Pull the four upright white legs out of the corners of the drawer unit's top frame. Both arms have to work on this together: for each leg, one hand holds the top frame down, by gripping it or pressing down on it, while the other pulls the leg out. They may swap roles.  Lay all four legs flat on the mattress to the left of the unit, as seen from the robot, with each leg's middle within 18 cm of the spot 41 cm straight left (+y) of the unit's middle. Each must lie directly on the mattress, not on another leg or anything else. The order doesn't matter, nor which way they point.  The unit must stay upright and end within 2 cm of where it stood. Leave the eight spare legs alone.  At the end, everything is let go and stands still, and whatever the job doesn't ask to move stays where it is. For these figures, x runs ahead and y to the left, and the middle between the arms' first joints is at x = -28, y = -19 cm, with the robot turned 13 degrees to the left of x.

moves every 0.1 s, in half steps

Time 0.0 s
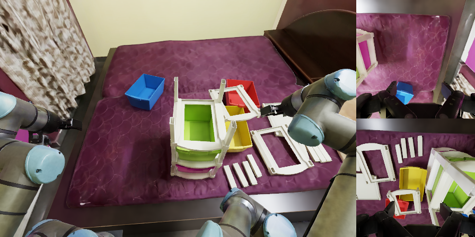C550 R595641368494588547400497492088 L391640353496589546400499493088

R484500516500494500485 L520504504494494494500
R468498531500488500485 L540510506488490487500
R431500555500474500472 L573518513478478476493
R406502567502464499486 L591524516470472470493
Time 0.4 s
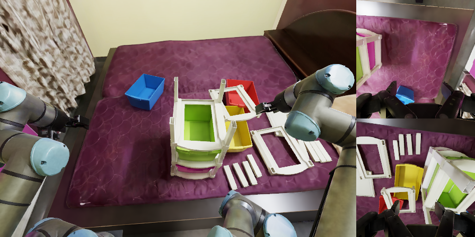C550 R587641374489588546402497482065 L400642354501593537402508484084

R376512572502452499472 L603528520463466461490
R368518568502448499485 L599528522460466460500
R362526562502442499472 L594526521460464458494
R361530558503438501486 L590524520460462460500
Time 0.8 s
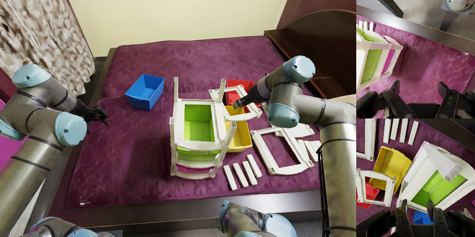C550 R563645387474588540414497450036 L418647358520597515412525459076

R359536552503434501472 L585524517462462459494
R360538548503434501485 L583524518462462459500
R361544544502434499472 L583522518460464460493
R361548539502436499485 L584520520460464460500
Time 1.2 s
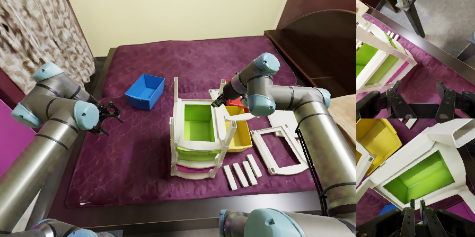C550 R540651394460587529437497422013 L432651360540592501430531436072

R363556537502438499487 L586520519460464460495
R364560534504440501500 L585520517462464458500
R367568531503442501500 L587520517460464458500
R370574528502446499500 L589518516460462458500
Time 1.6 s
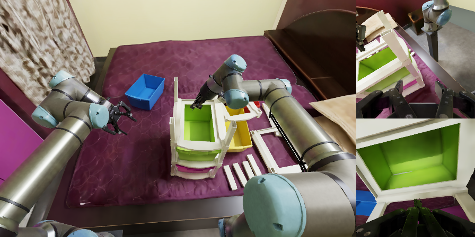C550 R512664401451587511476499403000 L450655364567574491459526413066

R384582524502456499500 L595516514460462460500
R395588518502466499500 L598516513460464460500
R428574510501482502500 L602512510463468463500
R454558506500492500500 L601512508466470465500
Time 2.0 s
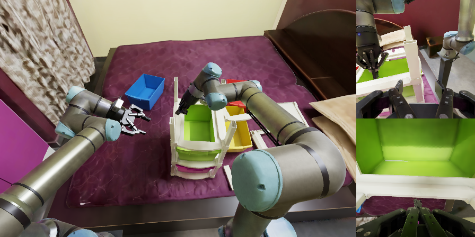C550 R495679404450587502495500400000 L468658367585553493485510402066

R482528503 L584506501475476472500
R492514500 L565504499479482479500
L533500498489492491500
L513502500495496497500
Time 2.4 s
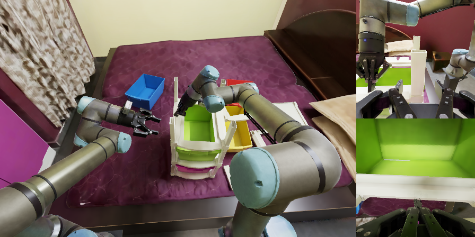C550 R494681404450587502496500400000 L478658366591542496496500400066

hold
hold
hold
hold
R503508501 L518500498
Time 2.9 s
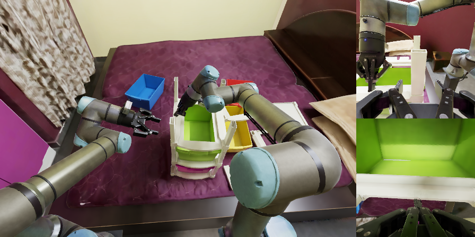C550 R494681404450587502495500400000 L479658367591542496496500400066

R504516501 L535500499
R504516501 L558502499
R503512501 L566504498
R503508501 L564502497
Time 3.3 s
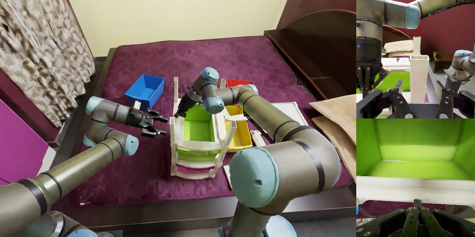C550 R494684404450587502496500400000 L489658366591542497496500400066

R503510501 L552500498
R503508501 L530500501500502500460
R501508504 L515500502500502500460
R501504502 L503502501500500500460
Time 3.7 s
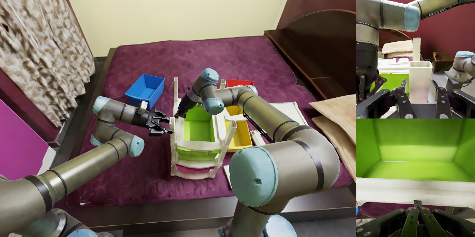C550 R494685404450587502496500400000 L494658366590542496495500400044

L500502500500500500460
L500502500500500500462
L500502500500500500462
L501502502500500500462
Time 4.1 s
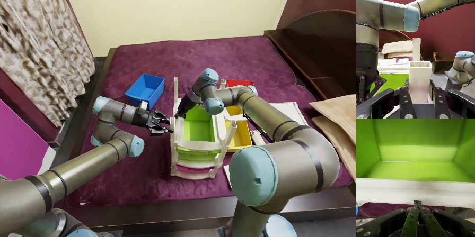C550 R494685404450587502496500400000 L494658366591542496496500400038

R503502501
R503504501
hold
hold
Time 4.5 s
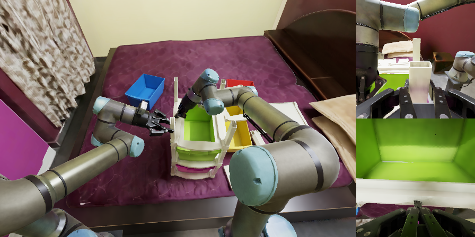C550 R494685404450587502495500400000 L494658366591542496495501400038

hold
hold
R500502500
R500504500
R500504500
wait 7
L500492500
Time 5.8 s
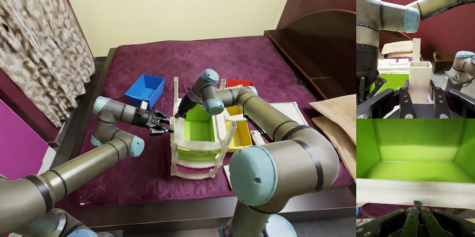C550 R494685404450587502496500400000 L494658366591542496495501400038

L500482500
L500468500
L500460500
L500456500
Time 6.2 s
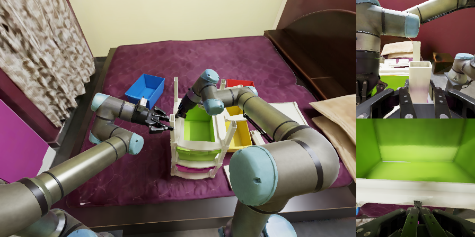C550 R494685404450587502496500400000 L494653366590542496495500400038

L500452500
L500466500
L500484500
hold
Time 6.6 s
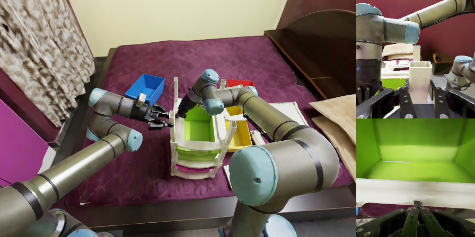C550 R494685404450587502496500400000 L494648366591542496495500400038

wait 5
L477502501503504503490
L456504501506508506490
L419518502514514512490
L401532506519518515490
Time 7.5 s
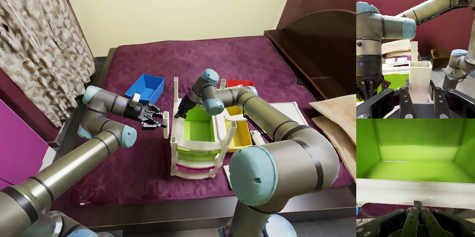C550 R494685404450587502496500400000 L484650366588547493489506401038

L384558511527526521490
L385574513531530524490
L390594516534534527490
L397604518534534529490
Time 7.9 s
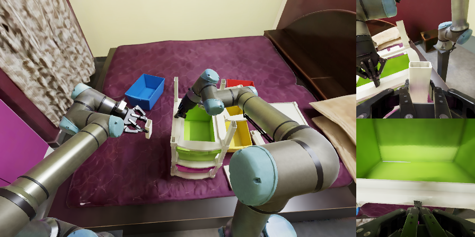C550 R494685404450587502496500400000 L466662368579560488472520406038

L406616521537536530490
L410620522537538532490
L419624521537538532490
L422626520537538532490
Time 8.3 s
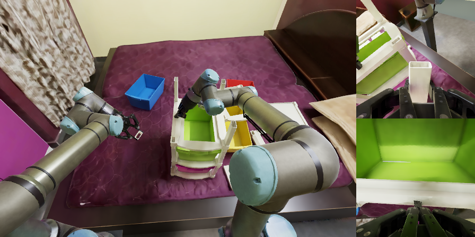C550 R494685404450587502496500400000 L448686373560579489442533425038

L431628520539538532490
L433628521540540534490
L441630518538540534490
L443632520537540532490
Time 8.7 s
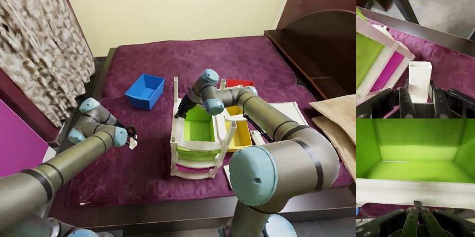C550 R494685404450587502496500400000 L436709377540591498419534452038

L447636519537540532490
L449636518539540532490
L453640517537538532490
L455640518537536530490
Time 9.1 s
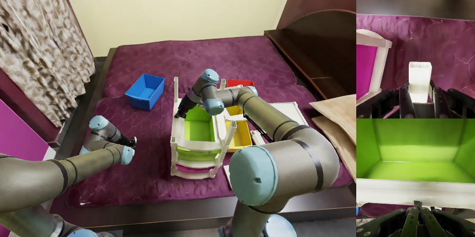C550 R494685404450587502496500400000 L427733381523596514405525482038

L461642516534534529490
L465642515534534529490
L470646511530532528490
L472646511529530526490
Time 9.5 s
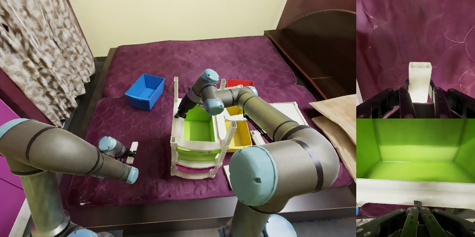C550 R494685404450587502496500400000 L420759385510594531401509506038

L479640507521522519490
L484632503514516512490
L492602500506508506490
L496578499
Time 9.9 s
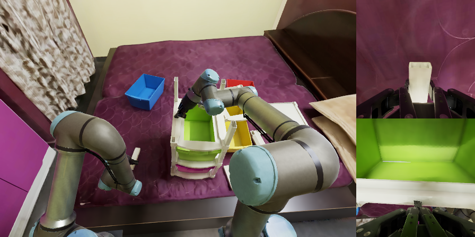C550 R494685404450587502496500400000 L418780385507592539401500516038

L499546498
L499536498
L499518498
L500512500
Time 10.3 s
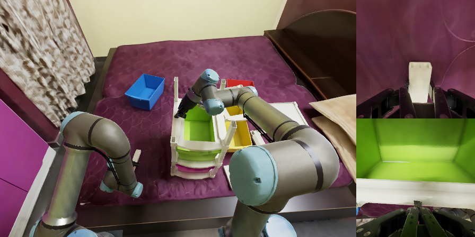C550 R494685404450587502496500400000 L418787386506592539401500516038

L499504498498498501528
L499504498498498501528
L499504498498500501528
L500500500500500500521
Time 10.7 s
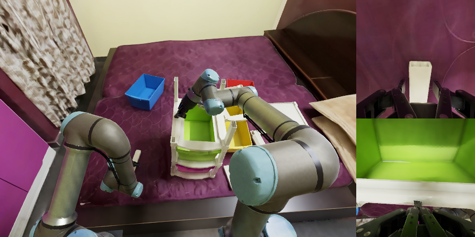C550 R494685404450587502496500400000 L418787385506592539401500515058

L499500498500500500508
hold
hold
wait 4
L500480500
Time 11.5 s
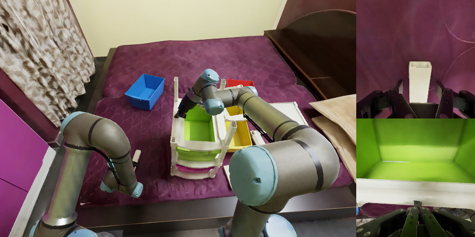C550 R494685404450587502496500400000 L418787385506592539401500515066

L500458500
L504410507494496495500
L509382510489490491500
L522356523479478481500
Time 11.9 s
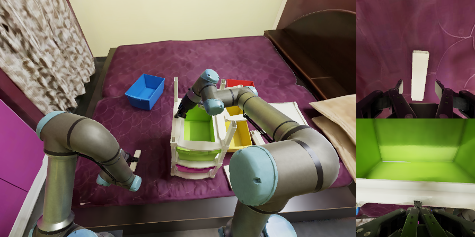C550 R494685404450587502496500400000 L419771386508594534401504511066

L532358530473470475500
L543356543468464470500
L548362546463462470500
L554368552461460468500
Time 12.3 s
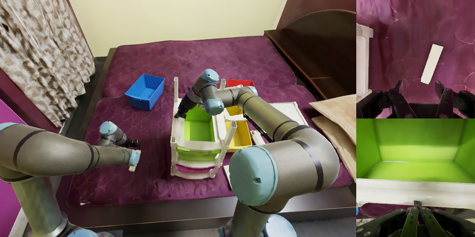C550 R494685404450587502496500400000 L427745394519597516403522486066

L557372554460460466500
L559378555460460466500
L559382555460458464500
L560388559460458464500
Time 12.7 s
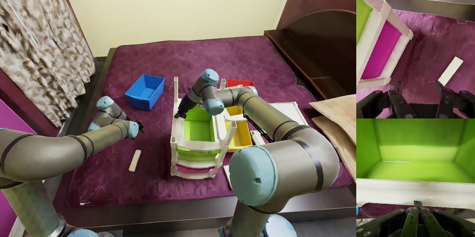C550 R494685404450587502496500400000 L438723404539592499418534455066

L560394559458458465500
L563396560458460467500
L565398559458460467500
L567398561460460466500
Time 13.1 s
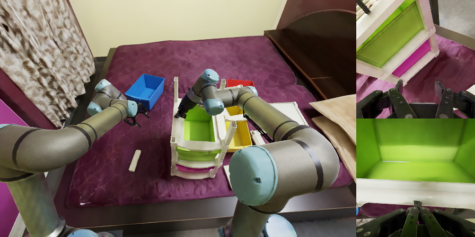C550 R494685404450587502496500400000 L449704415559580489441534427066

L570396562460458466500
L573394567458458467500
L576394570458458467500
L580394574460460466500
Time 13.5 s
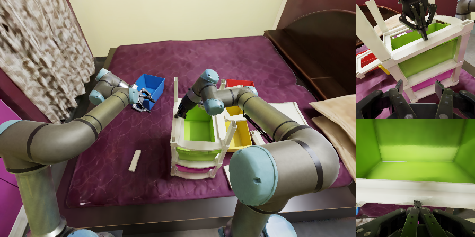C550 R494685404450587502496500400000 L461687425575565488466523409066

L581394573463462468500
L584400568466468471500
L581408565469472476500
L565432549478480482500
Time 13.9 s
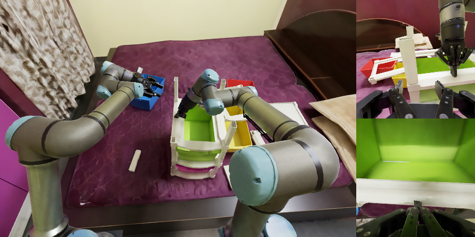C550 R494685404450587502496500400000 L478666439589546495492505400066

L549452535486486488500
L524480516494494494500
L511492507
hold
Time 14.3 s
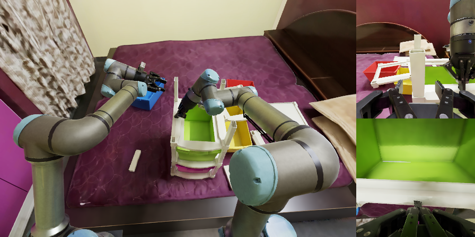C550 R494685404450587502496500400000 L482662443591542497496500400066

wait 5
L518500498
L535502499
L558502499
L565504499
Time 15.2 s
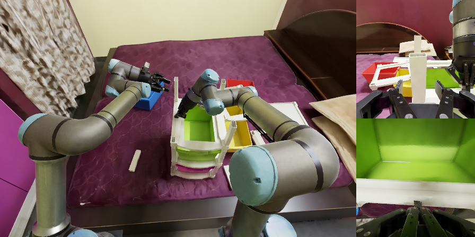C550 R494685404450587502496500400000 L489662442591542497496500400066

L562500497
L550500499
L529500499500500500460
L515500500500500500460
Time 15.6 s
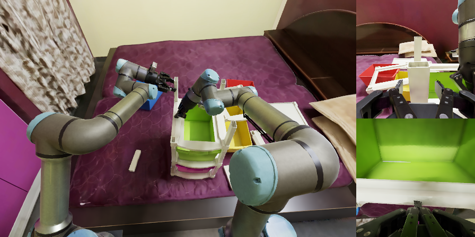C550 R494685404450587502496500400000 L497662442591542497496500400058

L503500501500500500460
L502500499498500501460
L500500500498500501462
R499504498 L500500500500500500462
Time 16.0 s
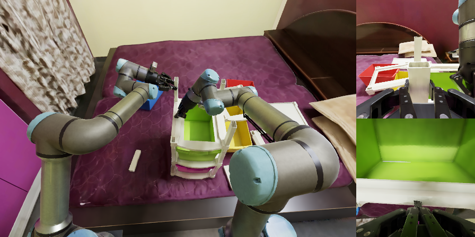C550 R494685404450587502496500400000 L497662442591542497496500400038

R499504498 L500500500500500500462
R499504498
R501504497
R501504497
R501504497 L500490500
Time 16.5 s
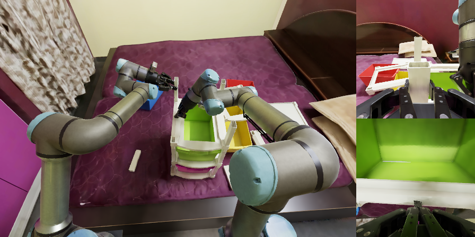C550 R494685404450587502496500400000 L497662442591542496496500400038

R499504498 L500480500
R501504497 L500468500
R501504497 L500458500
R501504497 L499450498
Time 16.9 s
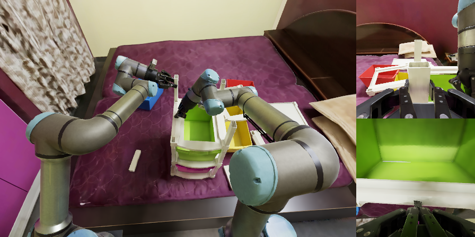C550 R494685404450587502496500400000 L497657442591542496496499400038

R501504497 L499446498
R501504497 L499462498
R501504497 L500482500
R501504497 L500494500
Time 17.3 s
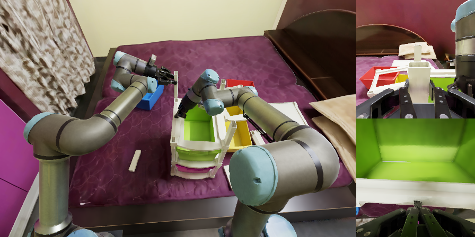C550 R494685404450587502496500400000 L497652442591542496496499400038

R501504497 L500494500
R501504497 L499496498
R501504497
R501504497
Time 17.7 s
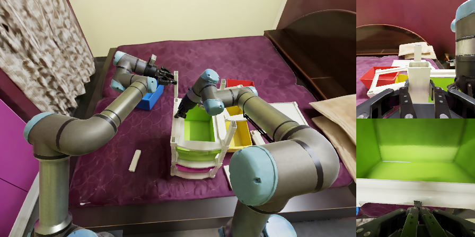C550 R494685404450587502496500400000 L497652442591542496496499400038

R501504497 L500496500
R501504497 L500496500
R501504497
R501504497
R501504497
R501504497
R501504497
R501504497 L477498499506504505490
R501504497 L455500497509508508490
R510486499 L413520496517516516490
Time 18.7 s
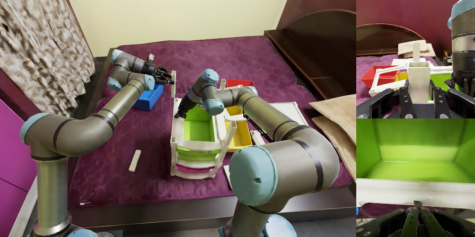C550 R494685404450587502496500400000 L492652442589545495493503400038

R518470498 L389540493522522518490
R551454497 L374570491531530524490
R574452496 L379588489534534527490
R597462495 L390610488537538532490
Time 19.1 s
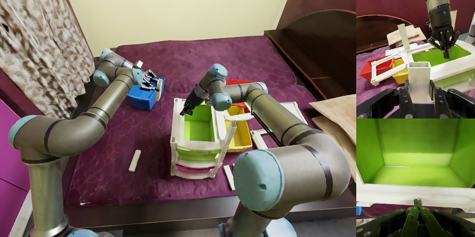C550 R502679404450587502495500400000 L473662441581557490476517405038

R599474494 L398622488539540532490
R603484495 L410630488540540534490
R601490496 L417632488540540534490
R601498496 L425630488540540536490
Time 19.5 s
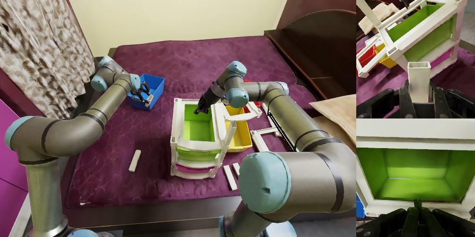C550 R523676403450587502496500400000 L454688438561578489444533424038

R603500493 L431628488540542534490
R603508493 L438630488540542534490
R601512494 L442630489540542534490
R597526495 L446632489540542536490
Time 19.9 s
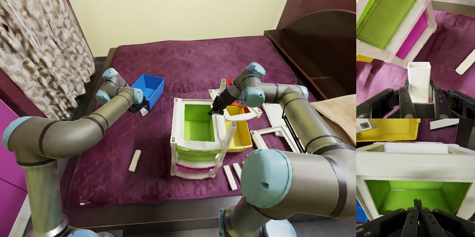C550 R542678402450587502495500400000 L442711437541591498420535451038

R594534494 L449634491540542536490
R567542494 L451640492540542534490
R541542496 L453642492540542534490
R515530500 L457650490539540532490
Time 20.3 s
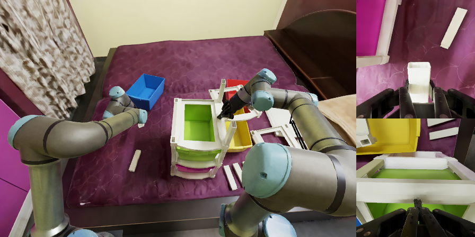C550 R553685401450587502495500400000 L433736436522597515404524483038

R506518500 L461652489537538532490
R500504500 L465654490534536529490
L470656492532534528490
L477652493526526521490
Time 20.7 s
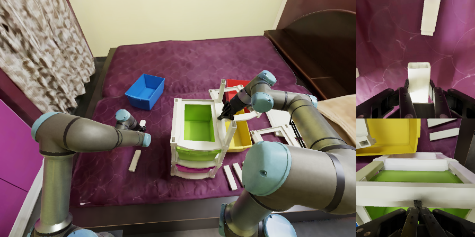C550 R553687401450587502495500400000 L427763435510594533401507509038

L483646493518520517490
L489616493509510510490
L494590494502504506490
L499556496
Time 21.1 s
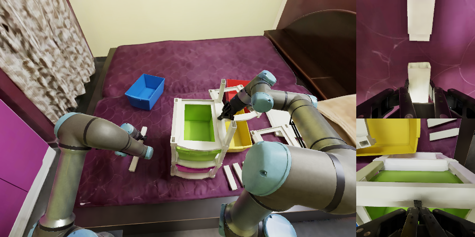C550 R553687401450587502495500400000 L426783434506592539401500515038

L499542498
L499524498
L499514498
L499508496500500500528
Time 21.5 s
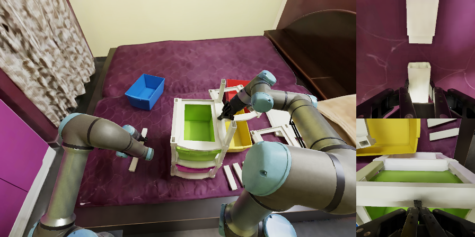C550 R553687401450587502495500400000 L426786434506592539401500515038

L499508496500500500528
L499508496500500500528
L499508496498500501521
L499506496498500501508
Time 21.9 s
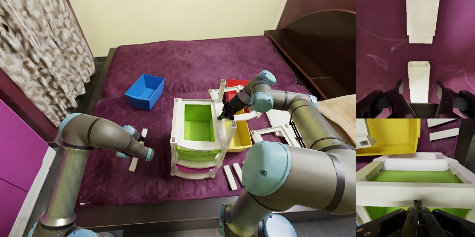C550 R553687401450587502495500400000 L426787434506592539401500515066

L498506494
L499506496
L499506496
L499504498
L499504496
L499504496
L499504496
L499504496
L499504496
L499504496
L499504498
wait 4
L500480500
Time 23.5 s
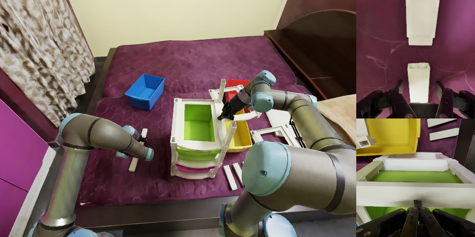C550 R553687401450587502495500400000 L426787434506592538401500515066

L500458500
L501412502
L503384503
L508358504
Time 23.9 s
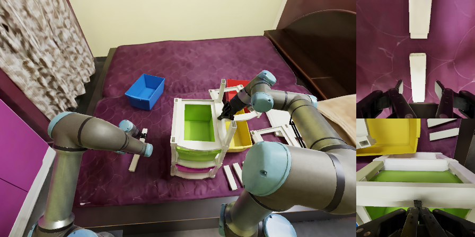C550 R553687401450587502495500400000 L426772434506592538401500515066

L512352505499498498500
L519348507491490490500
L524348509482480483500
L533350511474474477500
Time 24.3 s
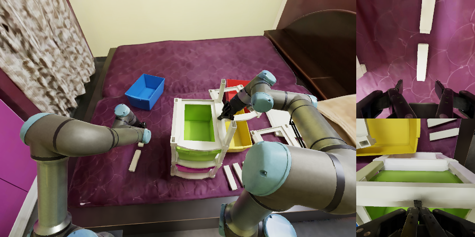C550 R553687401450587502495500400000 L429745435509595531401508507066

L537352511472472477500
L545354511469470476500
L552356511469468474500
L562362512468464470500
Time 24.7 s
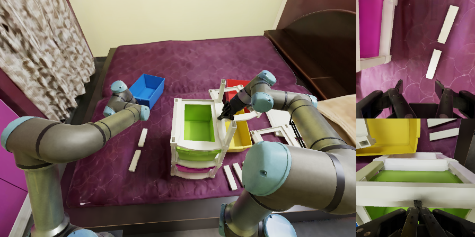C550 R553687401450587502495500400000 L437722437518597516403520488066

L571366511466464471500
L583372512465462469500
L589380510463464470500
L602392510463462470500
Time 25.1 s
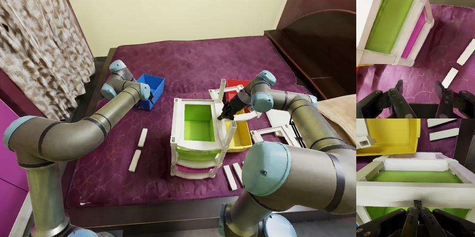C550 R553687401450587502495500400000 L453696439537593500416533457066

L609396508461462470500
L619408507461462468500
L625414505461462468500
L633428504461462468500
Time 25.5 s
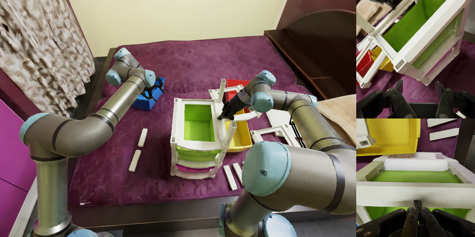C550 R553687401450587502495500400000 L475679440556582489437534430066

L637434503461462470500
L641446502463464470500
L645452501463464470500
L648462498466466471500
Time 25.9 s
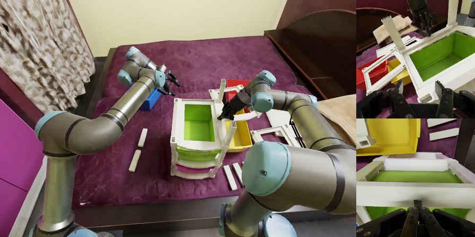C550 R553687401450587502495500400000 L501669441574566487462525411066

L648470498466466473500
L649480495467468475500
L649484495467470475500
L640492492473474479500
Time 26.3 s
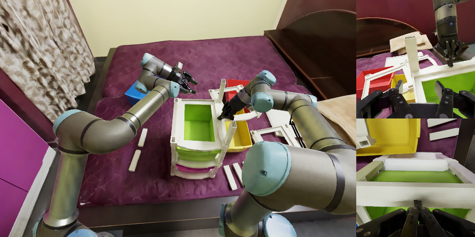C550 R553687401450587502495500400000 L529665440586551491484510402066

L630496493478478482500
L599498494483484486500
L575500498488488489500
L535500499494494495500
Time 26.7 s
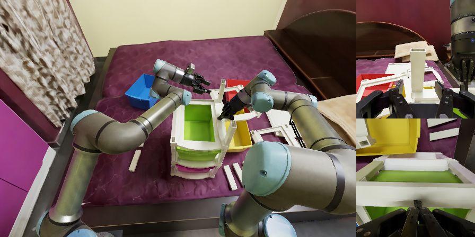C550 R553687401450587502495500400000 L546664439590543495495500400066

L516502499
hold
hold
hold
hold
R500502500
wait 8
R500502500
R500504500
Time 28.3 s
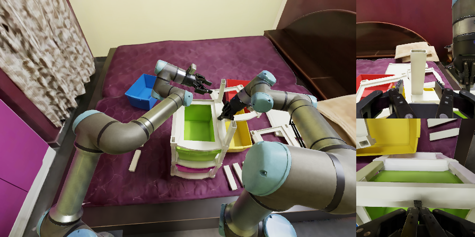C550 R553687401450587502495500400000 L547664439590542496495500400066

R500504500
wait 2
R500502500
hold
L516500499
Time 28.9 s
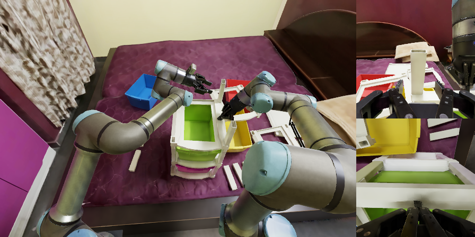C550 R553688401450587502495500400000 L547664439590542496495500400066

L535500498
R500502500 L556500497
L564498497
L560498498
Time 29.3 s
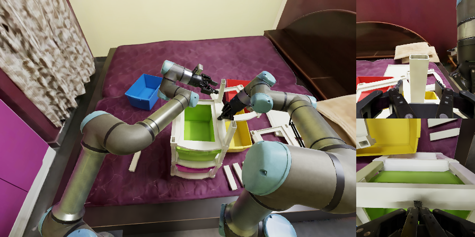C550 R553688401450587502495500400000 L557665438590542496495500400066

L552498498
L527500500500500500460
L513500500500500500460
L500500500500500500460
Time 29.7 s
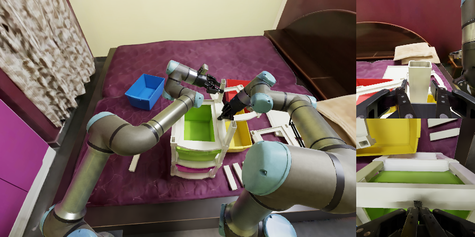C550 R553688401450587502495500400000 L562665438590542496495500400044

L500498500500500500460
L500498500500500500462
L500498500500500500462
L500490500500500500462
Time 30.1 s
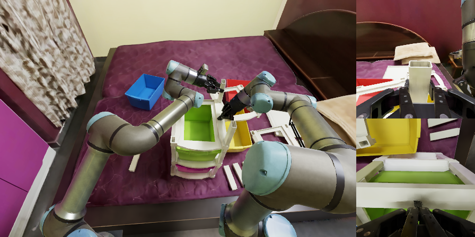C550 R553688401450587502495500400000 L562665438590542496495500400038

L500480500
L500466500
L499456498
L499446498
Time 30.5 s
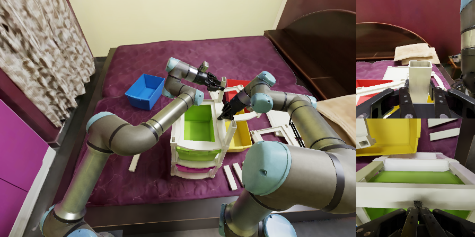C550 R553688401450587502495500400000 L562660438590543496495500400038

L499444498
L500458500
L499478498
L499492498
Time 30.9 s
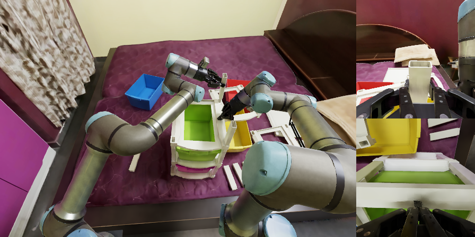C550 R553688401450587502495500400000 L562655438590543496495500400038

R500502500 L499492498
L498492501
L498492501
L500492500
L499494498
L497494499
L497494499
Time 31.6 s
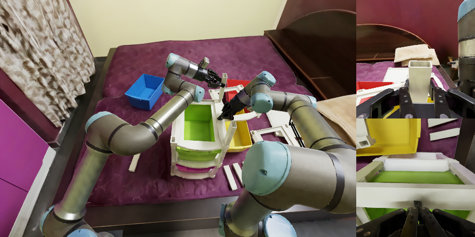C550 R553688402450587502495500400000 L562655438590543496495500400038

L498490501
L500492500
L500492500
R500500500 L498496501
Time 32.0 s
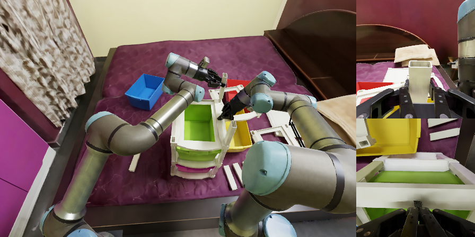C550 R553688402450587502495500400000 L562655438590543496495500400038

L498496501
L498496501
L499496498
L499496498
L499496498
L500496500
L500496500
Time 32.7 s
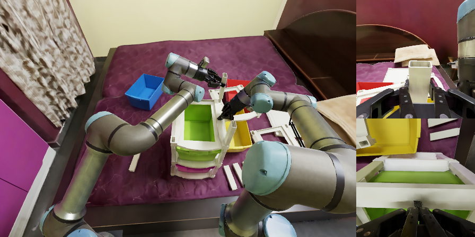C550 R553688402450587502495500400000 L562655438590542496495500400038

hold
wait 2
L477496507503504503490
L454496514506508506490
L415496524513512508490
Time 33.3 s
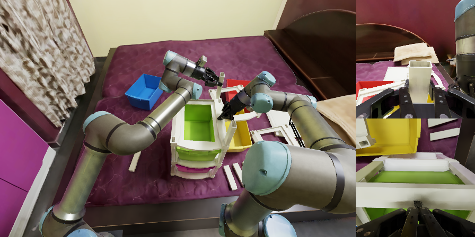C550 R553688402450587502495500400000 L557654440589545494492503400038

L396498530516514512490
L370502534522520516490
L362508535525524519490
L355514533527526521490
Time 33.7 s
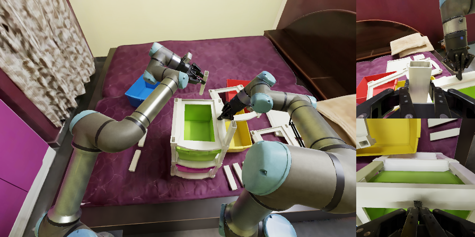C550 R553688402450587502495500400000 L533655446583555489478514403038

L355520531528526523490
L355528526531528524490
L355534524533530525490
L357546519534532527490
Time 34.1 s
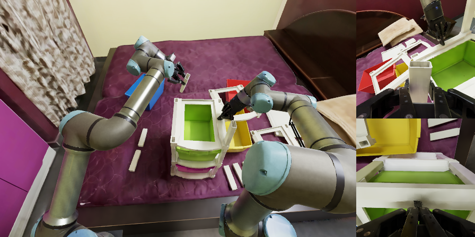C550 R553688402450587502495500400000 L507661451571569488458527413038

L358548515534532527490
L361558510534532527490
L362562507534532527490
L366572502534534529490
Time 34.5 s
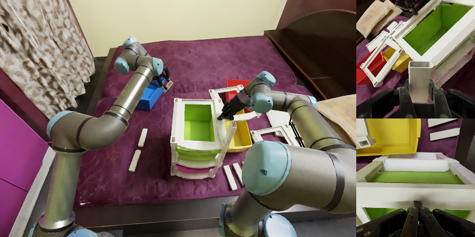C550 R553688402450587502495500400000 L481672453555583491436535431038

R500502500 L370576501536534529490
L375584495536534529490
L377588494536532527490
L384592490534532527490
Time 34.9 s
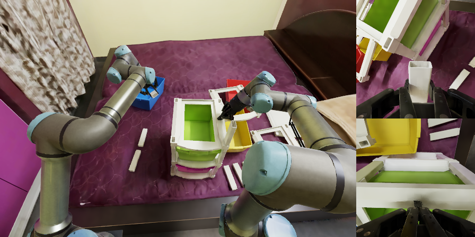C550 R553688402450587502495500400000 L459688452538592501418535455038

R500500500 L388596489534532527490
L395602485534532529490
L396606482534532527490
L402610480531530526490
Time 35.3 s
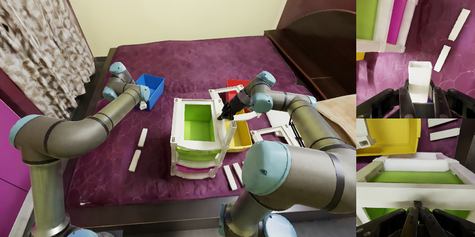C550 R553688402450587502495500400000 L439707449523596515405526480038

L406614479531530526490
L413618477531528524490
L417622476529528525490
L423624476526526521490
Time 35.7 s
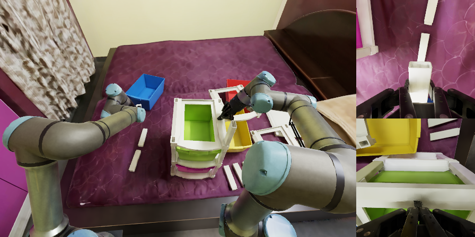C550 R553688402450587502495500400000 L424728445513594530401513502038

L429634474524524522490
L437636473520520517490
L441638472517516514490
L448642474509510508490
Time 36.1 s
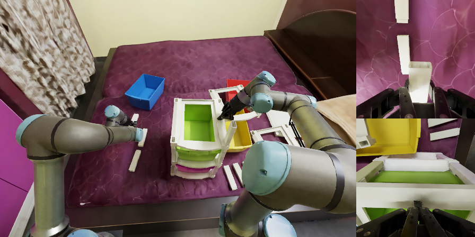C550 R553688402450587502495500400000 L412752441508591541401502515038

L454644474504504505490
L467640481
L476632482
R500502500 L484606490
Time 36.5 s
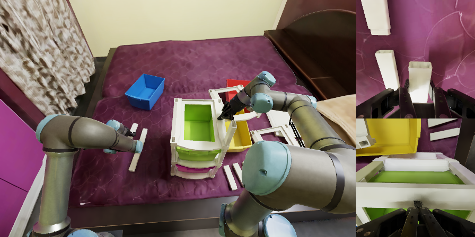C550 R553688402450587502495500400000 L406776438507591542401500516038

R500502500 L491582492
R500502500 L497552497
R500500500 L499540498
L500522500
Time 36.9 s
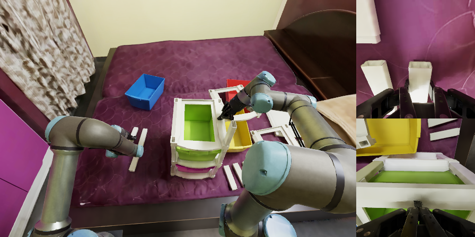C550 R553688402450587502495500400000 L406786437507591542401500516038

L499514498
L499506498500500500528
L499506498500500500528
L499506498500500500528
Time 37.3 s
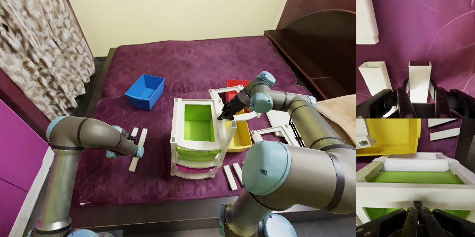C550 R553688402450587502495500400000 L406787438507591542401500516051

L499504498500500500521
L499504498500500500508
L499504498
L499504498
L499504496
L499504496
L499504498
R500502500
R500502500
hold
R502500499
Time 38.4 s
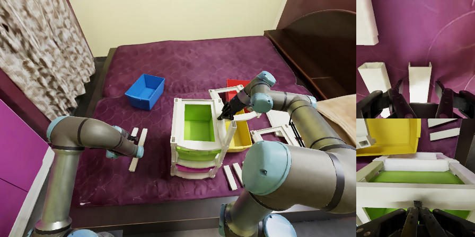C550 R553688402450587502496500400000 L406787437507590542401500516066

R502500499
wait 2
L500478500
L500458500
L501414496
L503388495
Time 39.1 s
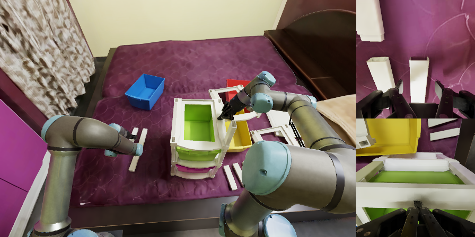C550 R553688402450587502496500400000 L406778437507591542401500516066

L510360484
L518356476
L525354461494494494500
L530358455486486490500
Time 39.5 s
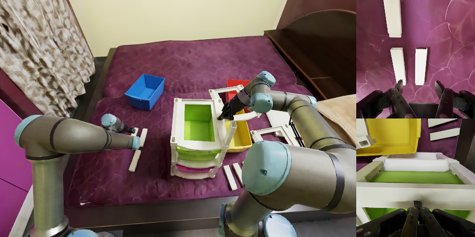C550 R553688402450587502496500400000 L409752432507591540401502513066

L540362446480480483500
L547366441478478482500
L553374433474476479500
L556376432472474477500
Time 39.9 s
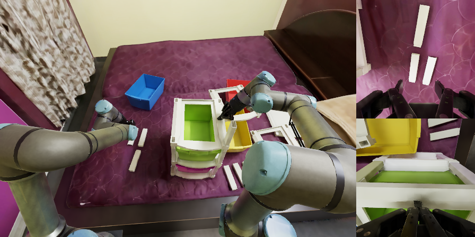C550 R553688402450587502496500400000 L417729420514595527401515497066

R500500500 L564380430471472475500
L570382430471472475500
L578390427469472476500
R502500499 L584394426469470474500
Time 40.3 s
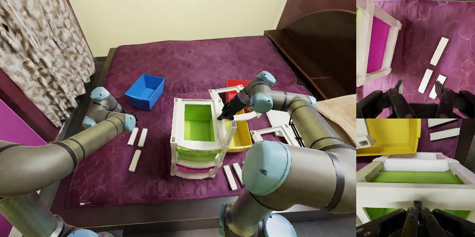C550 R553688402450587502496500400000 L430708407525596512407528475066

R502500499 L590400426468468472500
R500502500 L594402427468468472500
R500502500 L601408429466468473500
R500502500 L606414429466468473500
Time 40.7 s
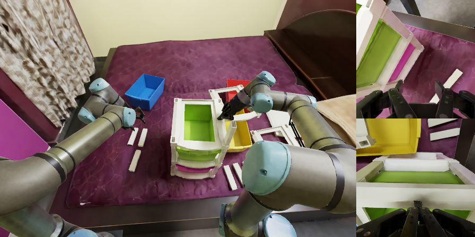C550 R553688402450587502496500400000 L447691394541591499421535450066

R501500497 L613420431464468471500
R501500497 L616424435466468471500
R501500497 L623430437466468471500
R500500500 L625436438466468473500
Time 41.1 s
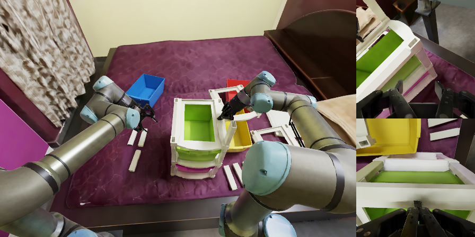C550 R553688402450587502496500400000 L466680383556582491437535430066

R500502500 L629444443466468473500
L632448446467468475500
L636456451467468475500
L639458455467470475500
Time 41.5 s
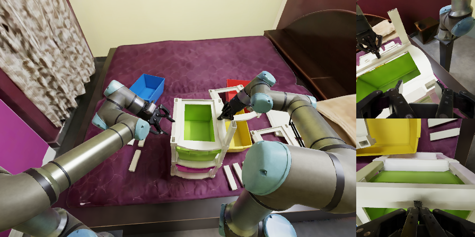C550 R553688402450587502496500400000 L493669373573567488462526411066

L641466462469472474500
R502500499 L644472464469474476500
R502500499 L645480469472474477500
L647484473473476479500
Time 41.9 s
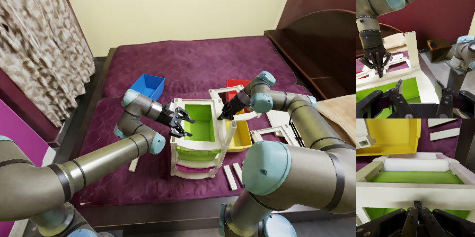C550 R553688402450587502496500400000 L520664367585552490481512403066

L636492480478478482500
L627494483481482485500
L598496490486486490500
L575496493487490492500
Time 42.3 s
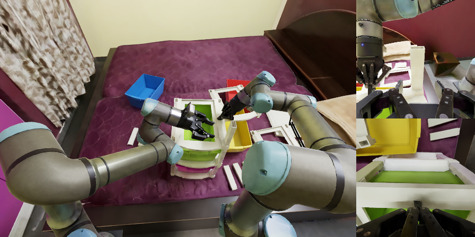C550 R553688402450587502496500400000 L541663364590543494493502400066

L537498497492494496500
L516500497
hold
hold
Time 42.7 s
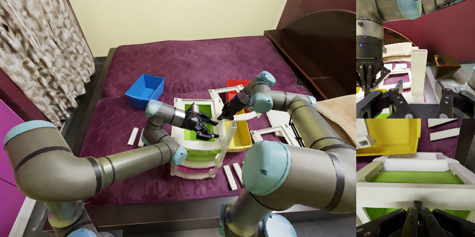C550 R553688402450587502496500400000 L544663364591542495495500400066

hold
L518500498
L535500498
L558502497
R500502500 L566502496
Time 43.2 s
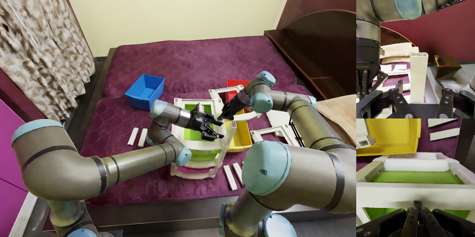C550 R553688402450587502496500400000 L551663364591542495495500400066

R500502500 L562502497
R500502500 L552502498
R502500499 L529500499500500500460
L515498500500500500460
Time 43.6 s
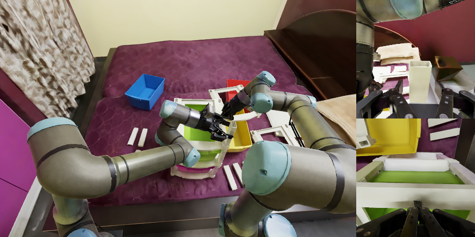C550 R553688402450587502496500400000 L559663363591542495495500400058

L503498501500500500460
L500500500500500500460
L500500500500500500462
L500500500500500500462
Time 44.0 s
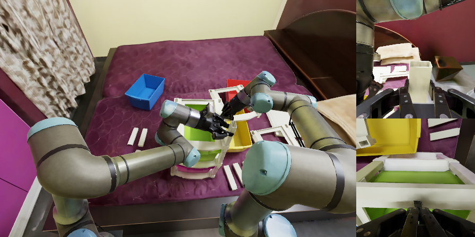C550 R553688402450587502496500400000 L559663363590542495495500400039

R500502500 L500490500500500500462
R500502500 L500482500
L500468500
R502502499 L500460500
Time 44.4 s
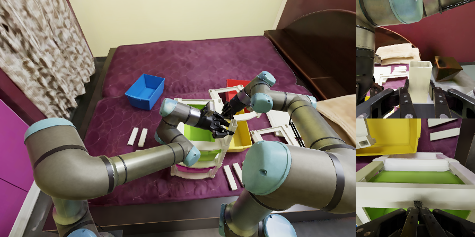C550 R553688402450587502496500400000 L559659363590542495495500400039

R502500499 L500454500
R502500499 L500450500
R501500497 L500464500
R501500497 L500482500
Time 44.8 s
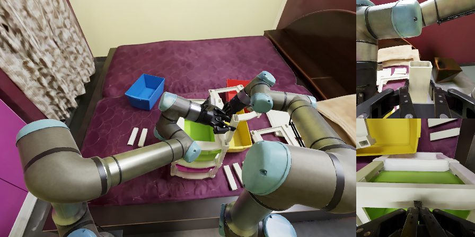C550 R553688402450587502496500400000 L559652363590542495495500400039

R502500499
R502502499
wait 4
L477496501505504503490
L453492502508508506490
R504482499 L414488506514514510490
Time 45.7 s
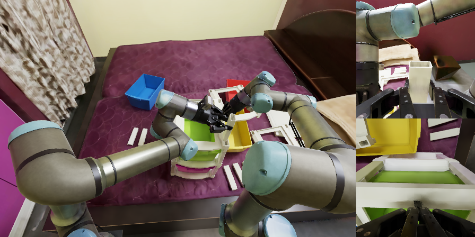C550 R553687401450587502496500400000 L554651363589545493491503400039

R506464498 L393488506517516514490
R515438500 L368490508522520518490
R521430500 L358494509525524519490
R532424501500502500540 L351502511528528523490
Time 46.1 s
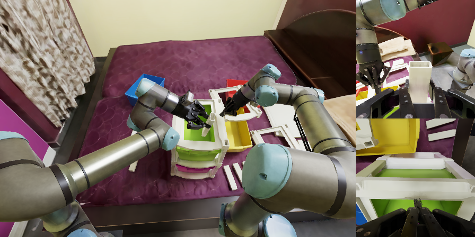C550 R555679401450587502496499400000 L534649365583554490479513403039

R535428499500502500540 L351506511529530525490
R541430498502502499540 L353514512531530526490
R543432497502500499540 L354520514533532525490
R539440498502500499540 L354530516536532527490
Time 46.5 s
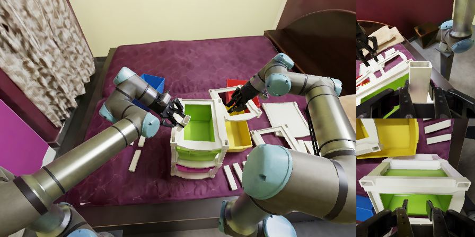C550 R562665401450587502495500400046 L503652367569571486455528415039

R533450498500500500540 L355536518536534529490
R518472498500500500536 L357546519536534529490
R508486500500500500524 L360552521534536529490
R502498499500500500511 L364562520534534529490
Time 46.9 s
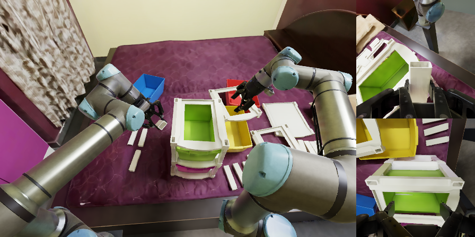C550 R565661401450587502495500400088 L480659370555583490435535433038

L366570519537534530490
L370580520536534529490
L375584522536536529490
L381592522534534529490
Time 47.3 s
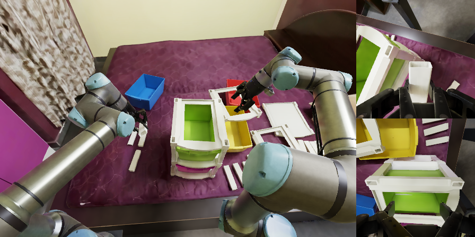C550 R565661401450587502495499400087 L456672374537593500416533457038

L386594523534534529490
L391602521534532527490
L396606522534532527490
L402614520531532526490
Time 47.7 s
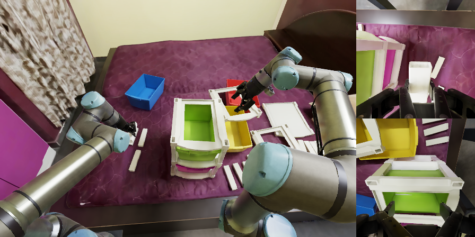C550 R566660401450587502495499400087 L434693379520596517403522486038

L407616523531530526490
L412624521529528525490
L418624519528526523490
L424630519524524522490
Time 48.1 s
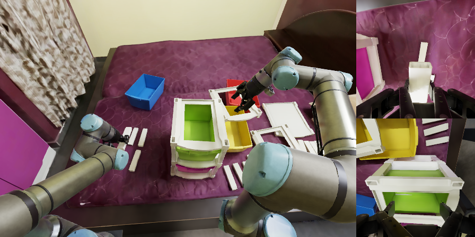C550 R566660401450587502495499400087 L418715383510594533401508507038

L428632518523522520490
L436636516512514513490
L439638513504506505490
L450642514
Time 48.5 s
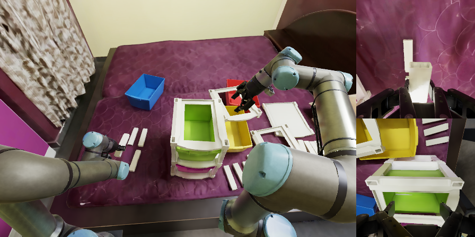C550 R566660401450587502495499400087 L407739386506592539401500516038

L453644510
L461646510
L465646509
L476640505
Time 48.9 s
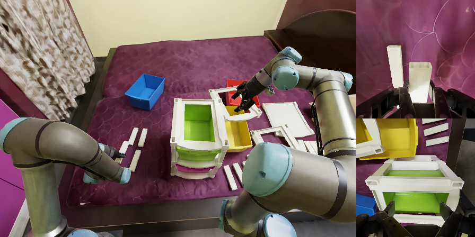C550 R566660401450587502495499400087 L400765388506592539401500516038

L482630503
L490604501
L494582500
L497552497
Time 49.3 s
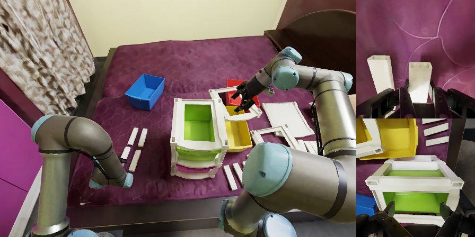C550 R566660401450587502495499400087 L398783389506592539401500516038

L499538496
L499520498
L499512498
L499506498500500500528
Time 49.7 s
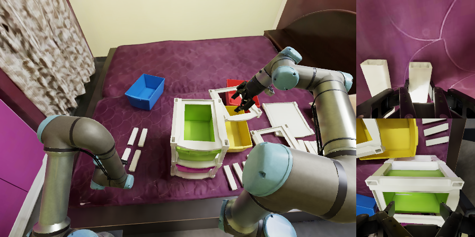C550 R566660401450587502495499400087 L398787389506592539401500516038

L499506498500500500528
L499504498500500500528
L499502498500500500521
L499502496500500500508
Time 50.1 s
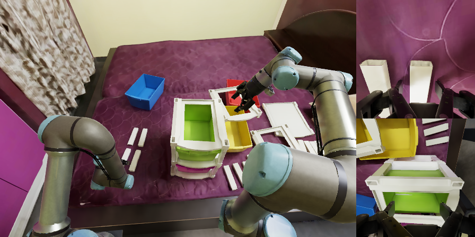C550 R566660401450587502495499400087 L398787389506592539401500516066

L499502496
L499504496
L499504496
L499504498
hold
hold
L499502496
L499502496
L499502496
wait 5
L500478500
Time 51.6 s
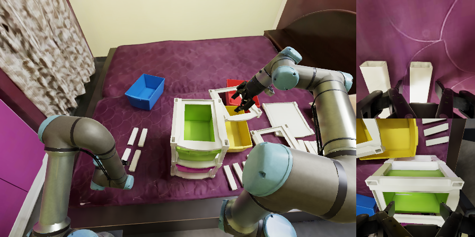C550 R566660401450587502495499400087 L398787389506592539401500516066

L499458498
L498410492500500500522
L498382486500500500522
L498360480502500499521
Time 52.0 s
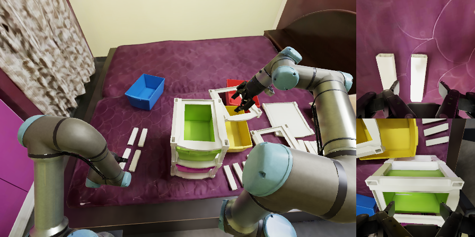C550 R566660401450587502495499400087 L398771387506592539401500516084

L497366478502500499508
L497396484
L498424492
L499464498
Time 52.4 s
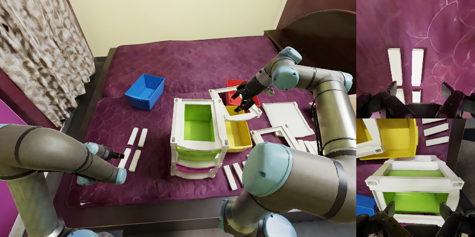C550 R566660401450587502495499400087 L397753384506592539401500515088

L502482499
hold
hold
hold
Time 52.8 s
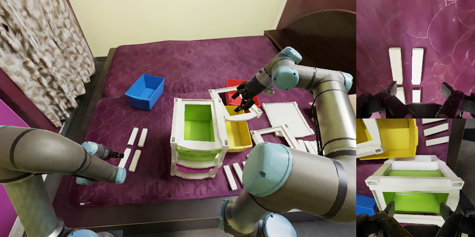C550 R566660401450587502495499400087 L397752384506592539401500515088

hold
hold
hold
hold
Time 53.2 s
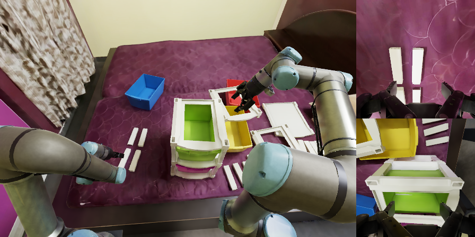C550 R566660401450587502495499400087 L397752384506592539401500516088

hold
hold
hold
hold
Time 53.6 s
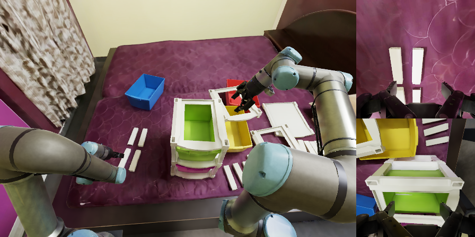C550 R566660401450587502495499400087 L397752384506592539401500516088

done
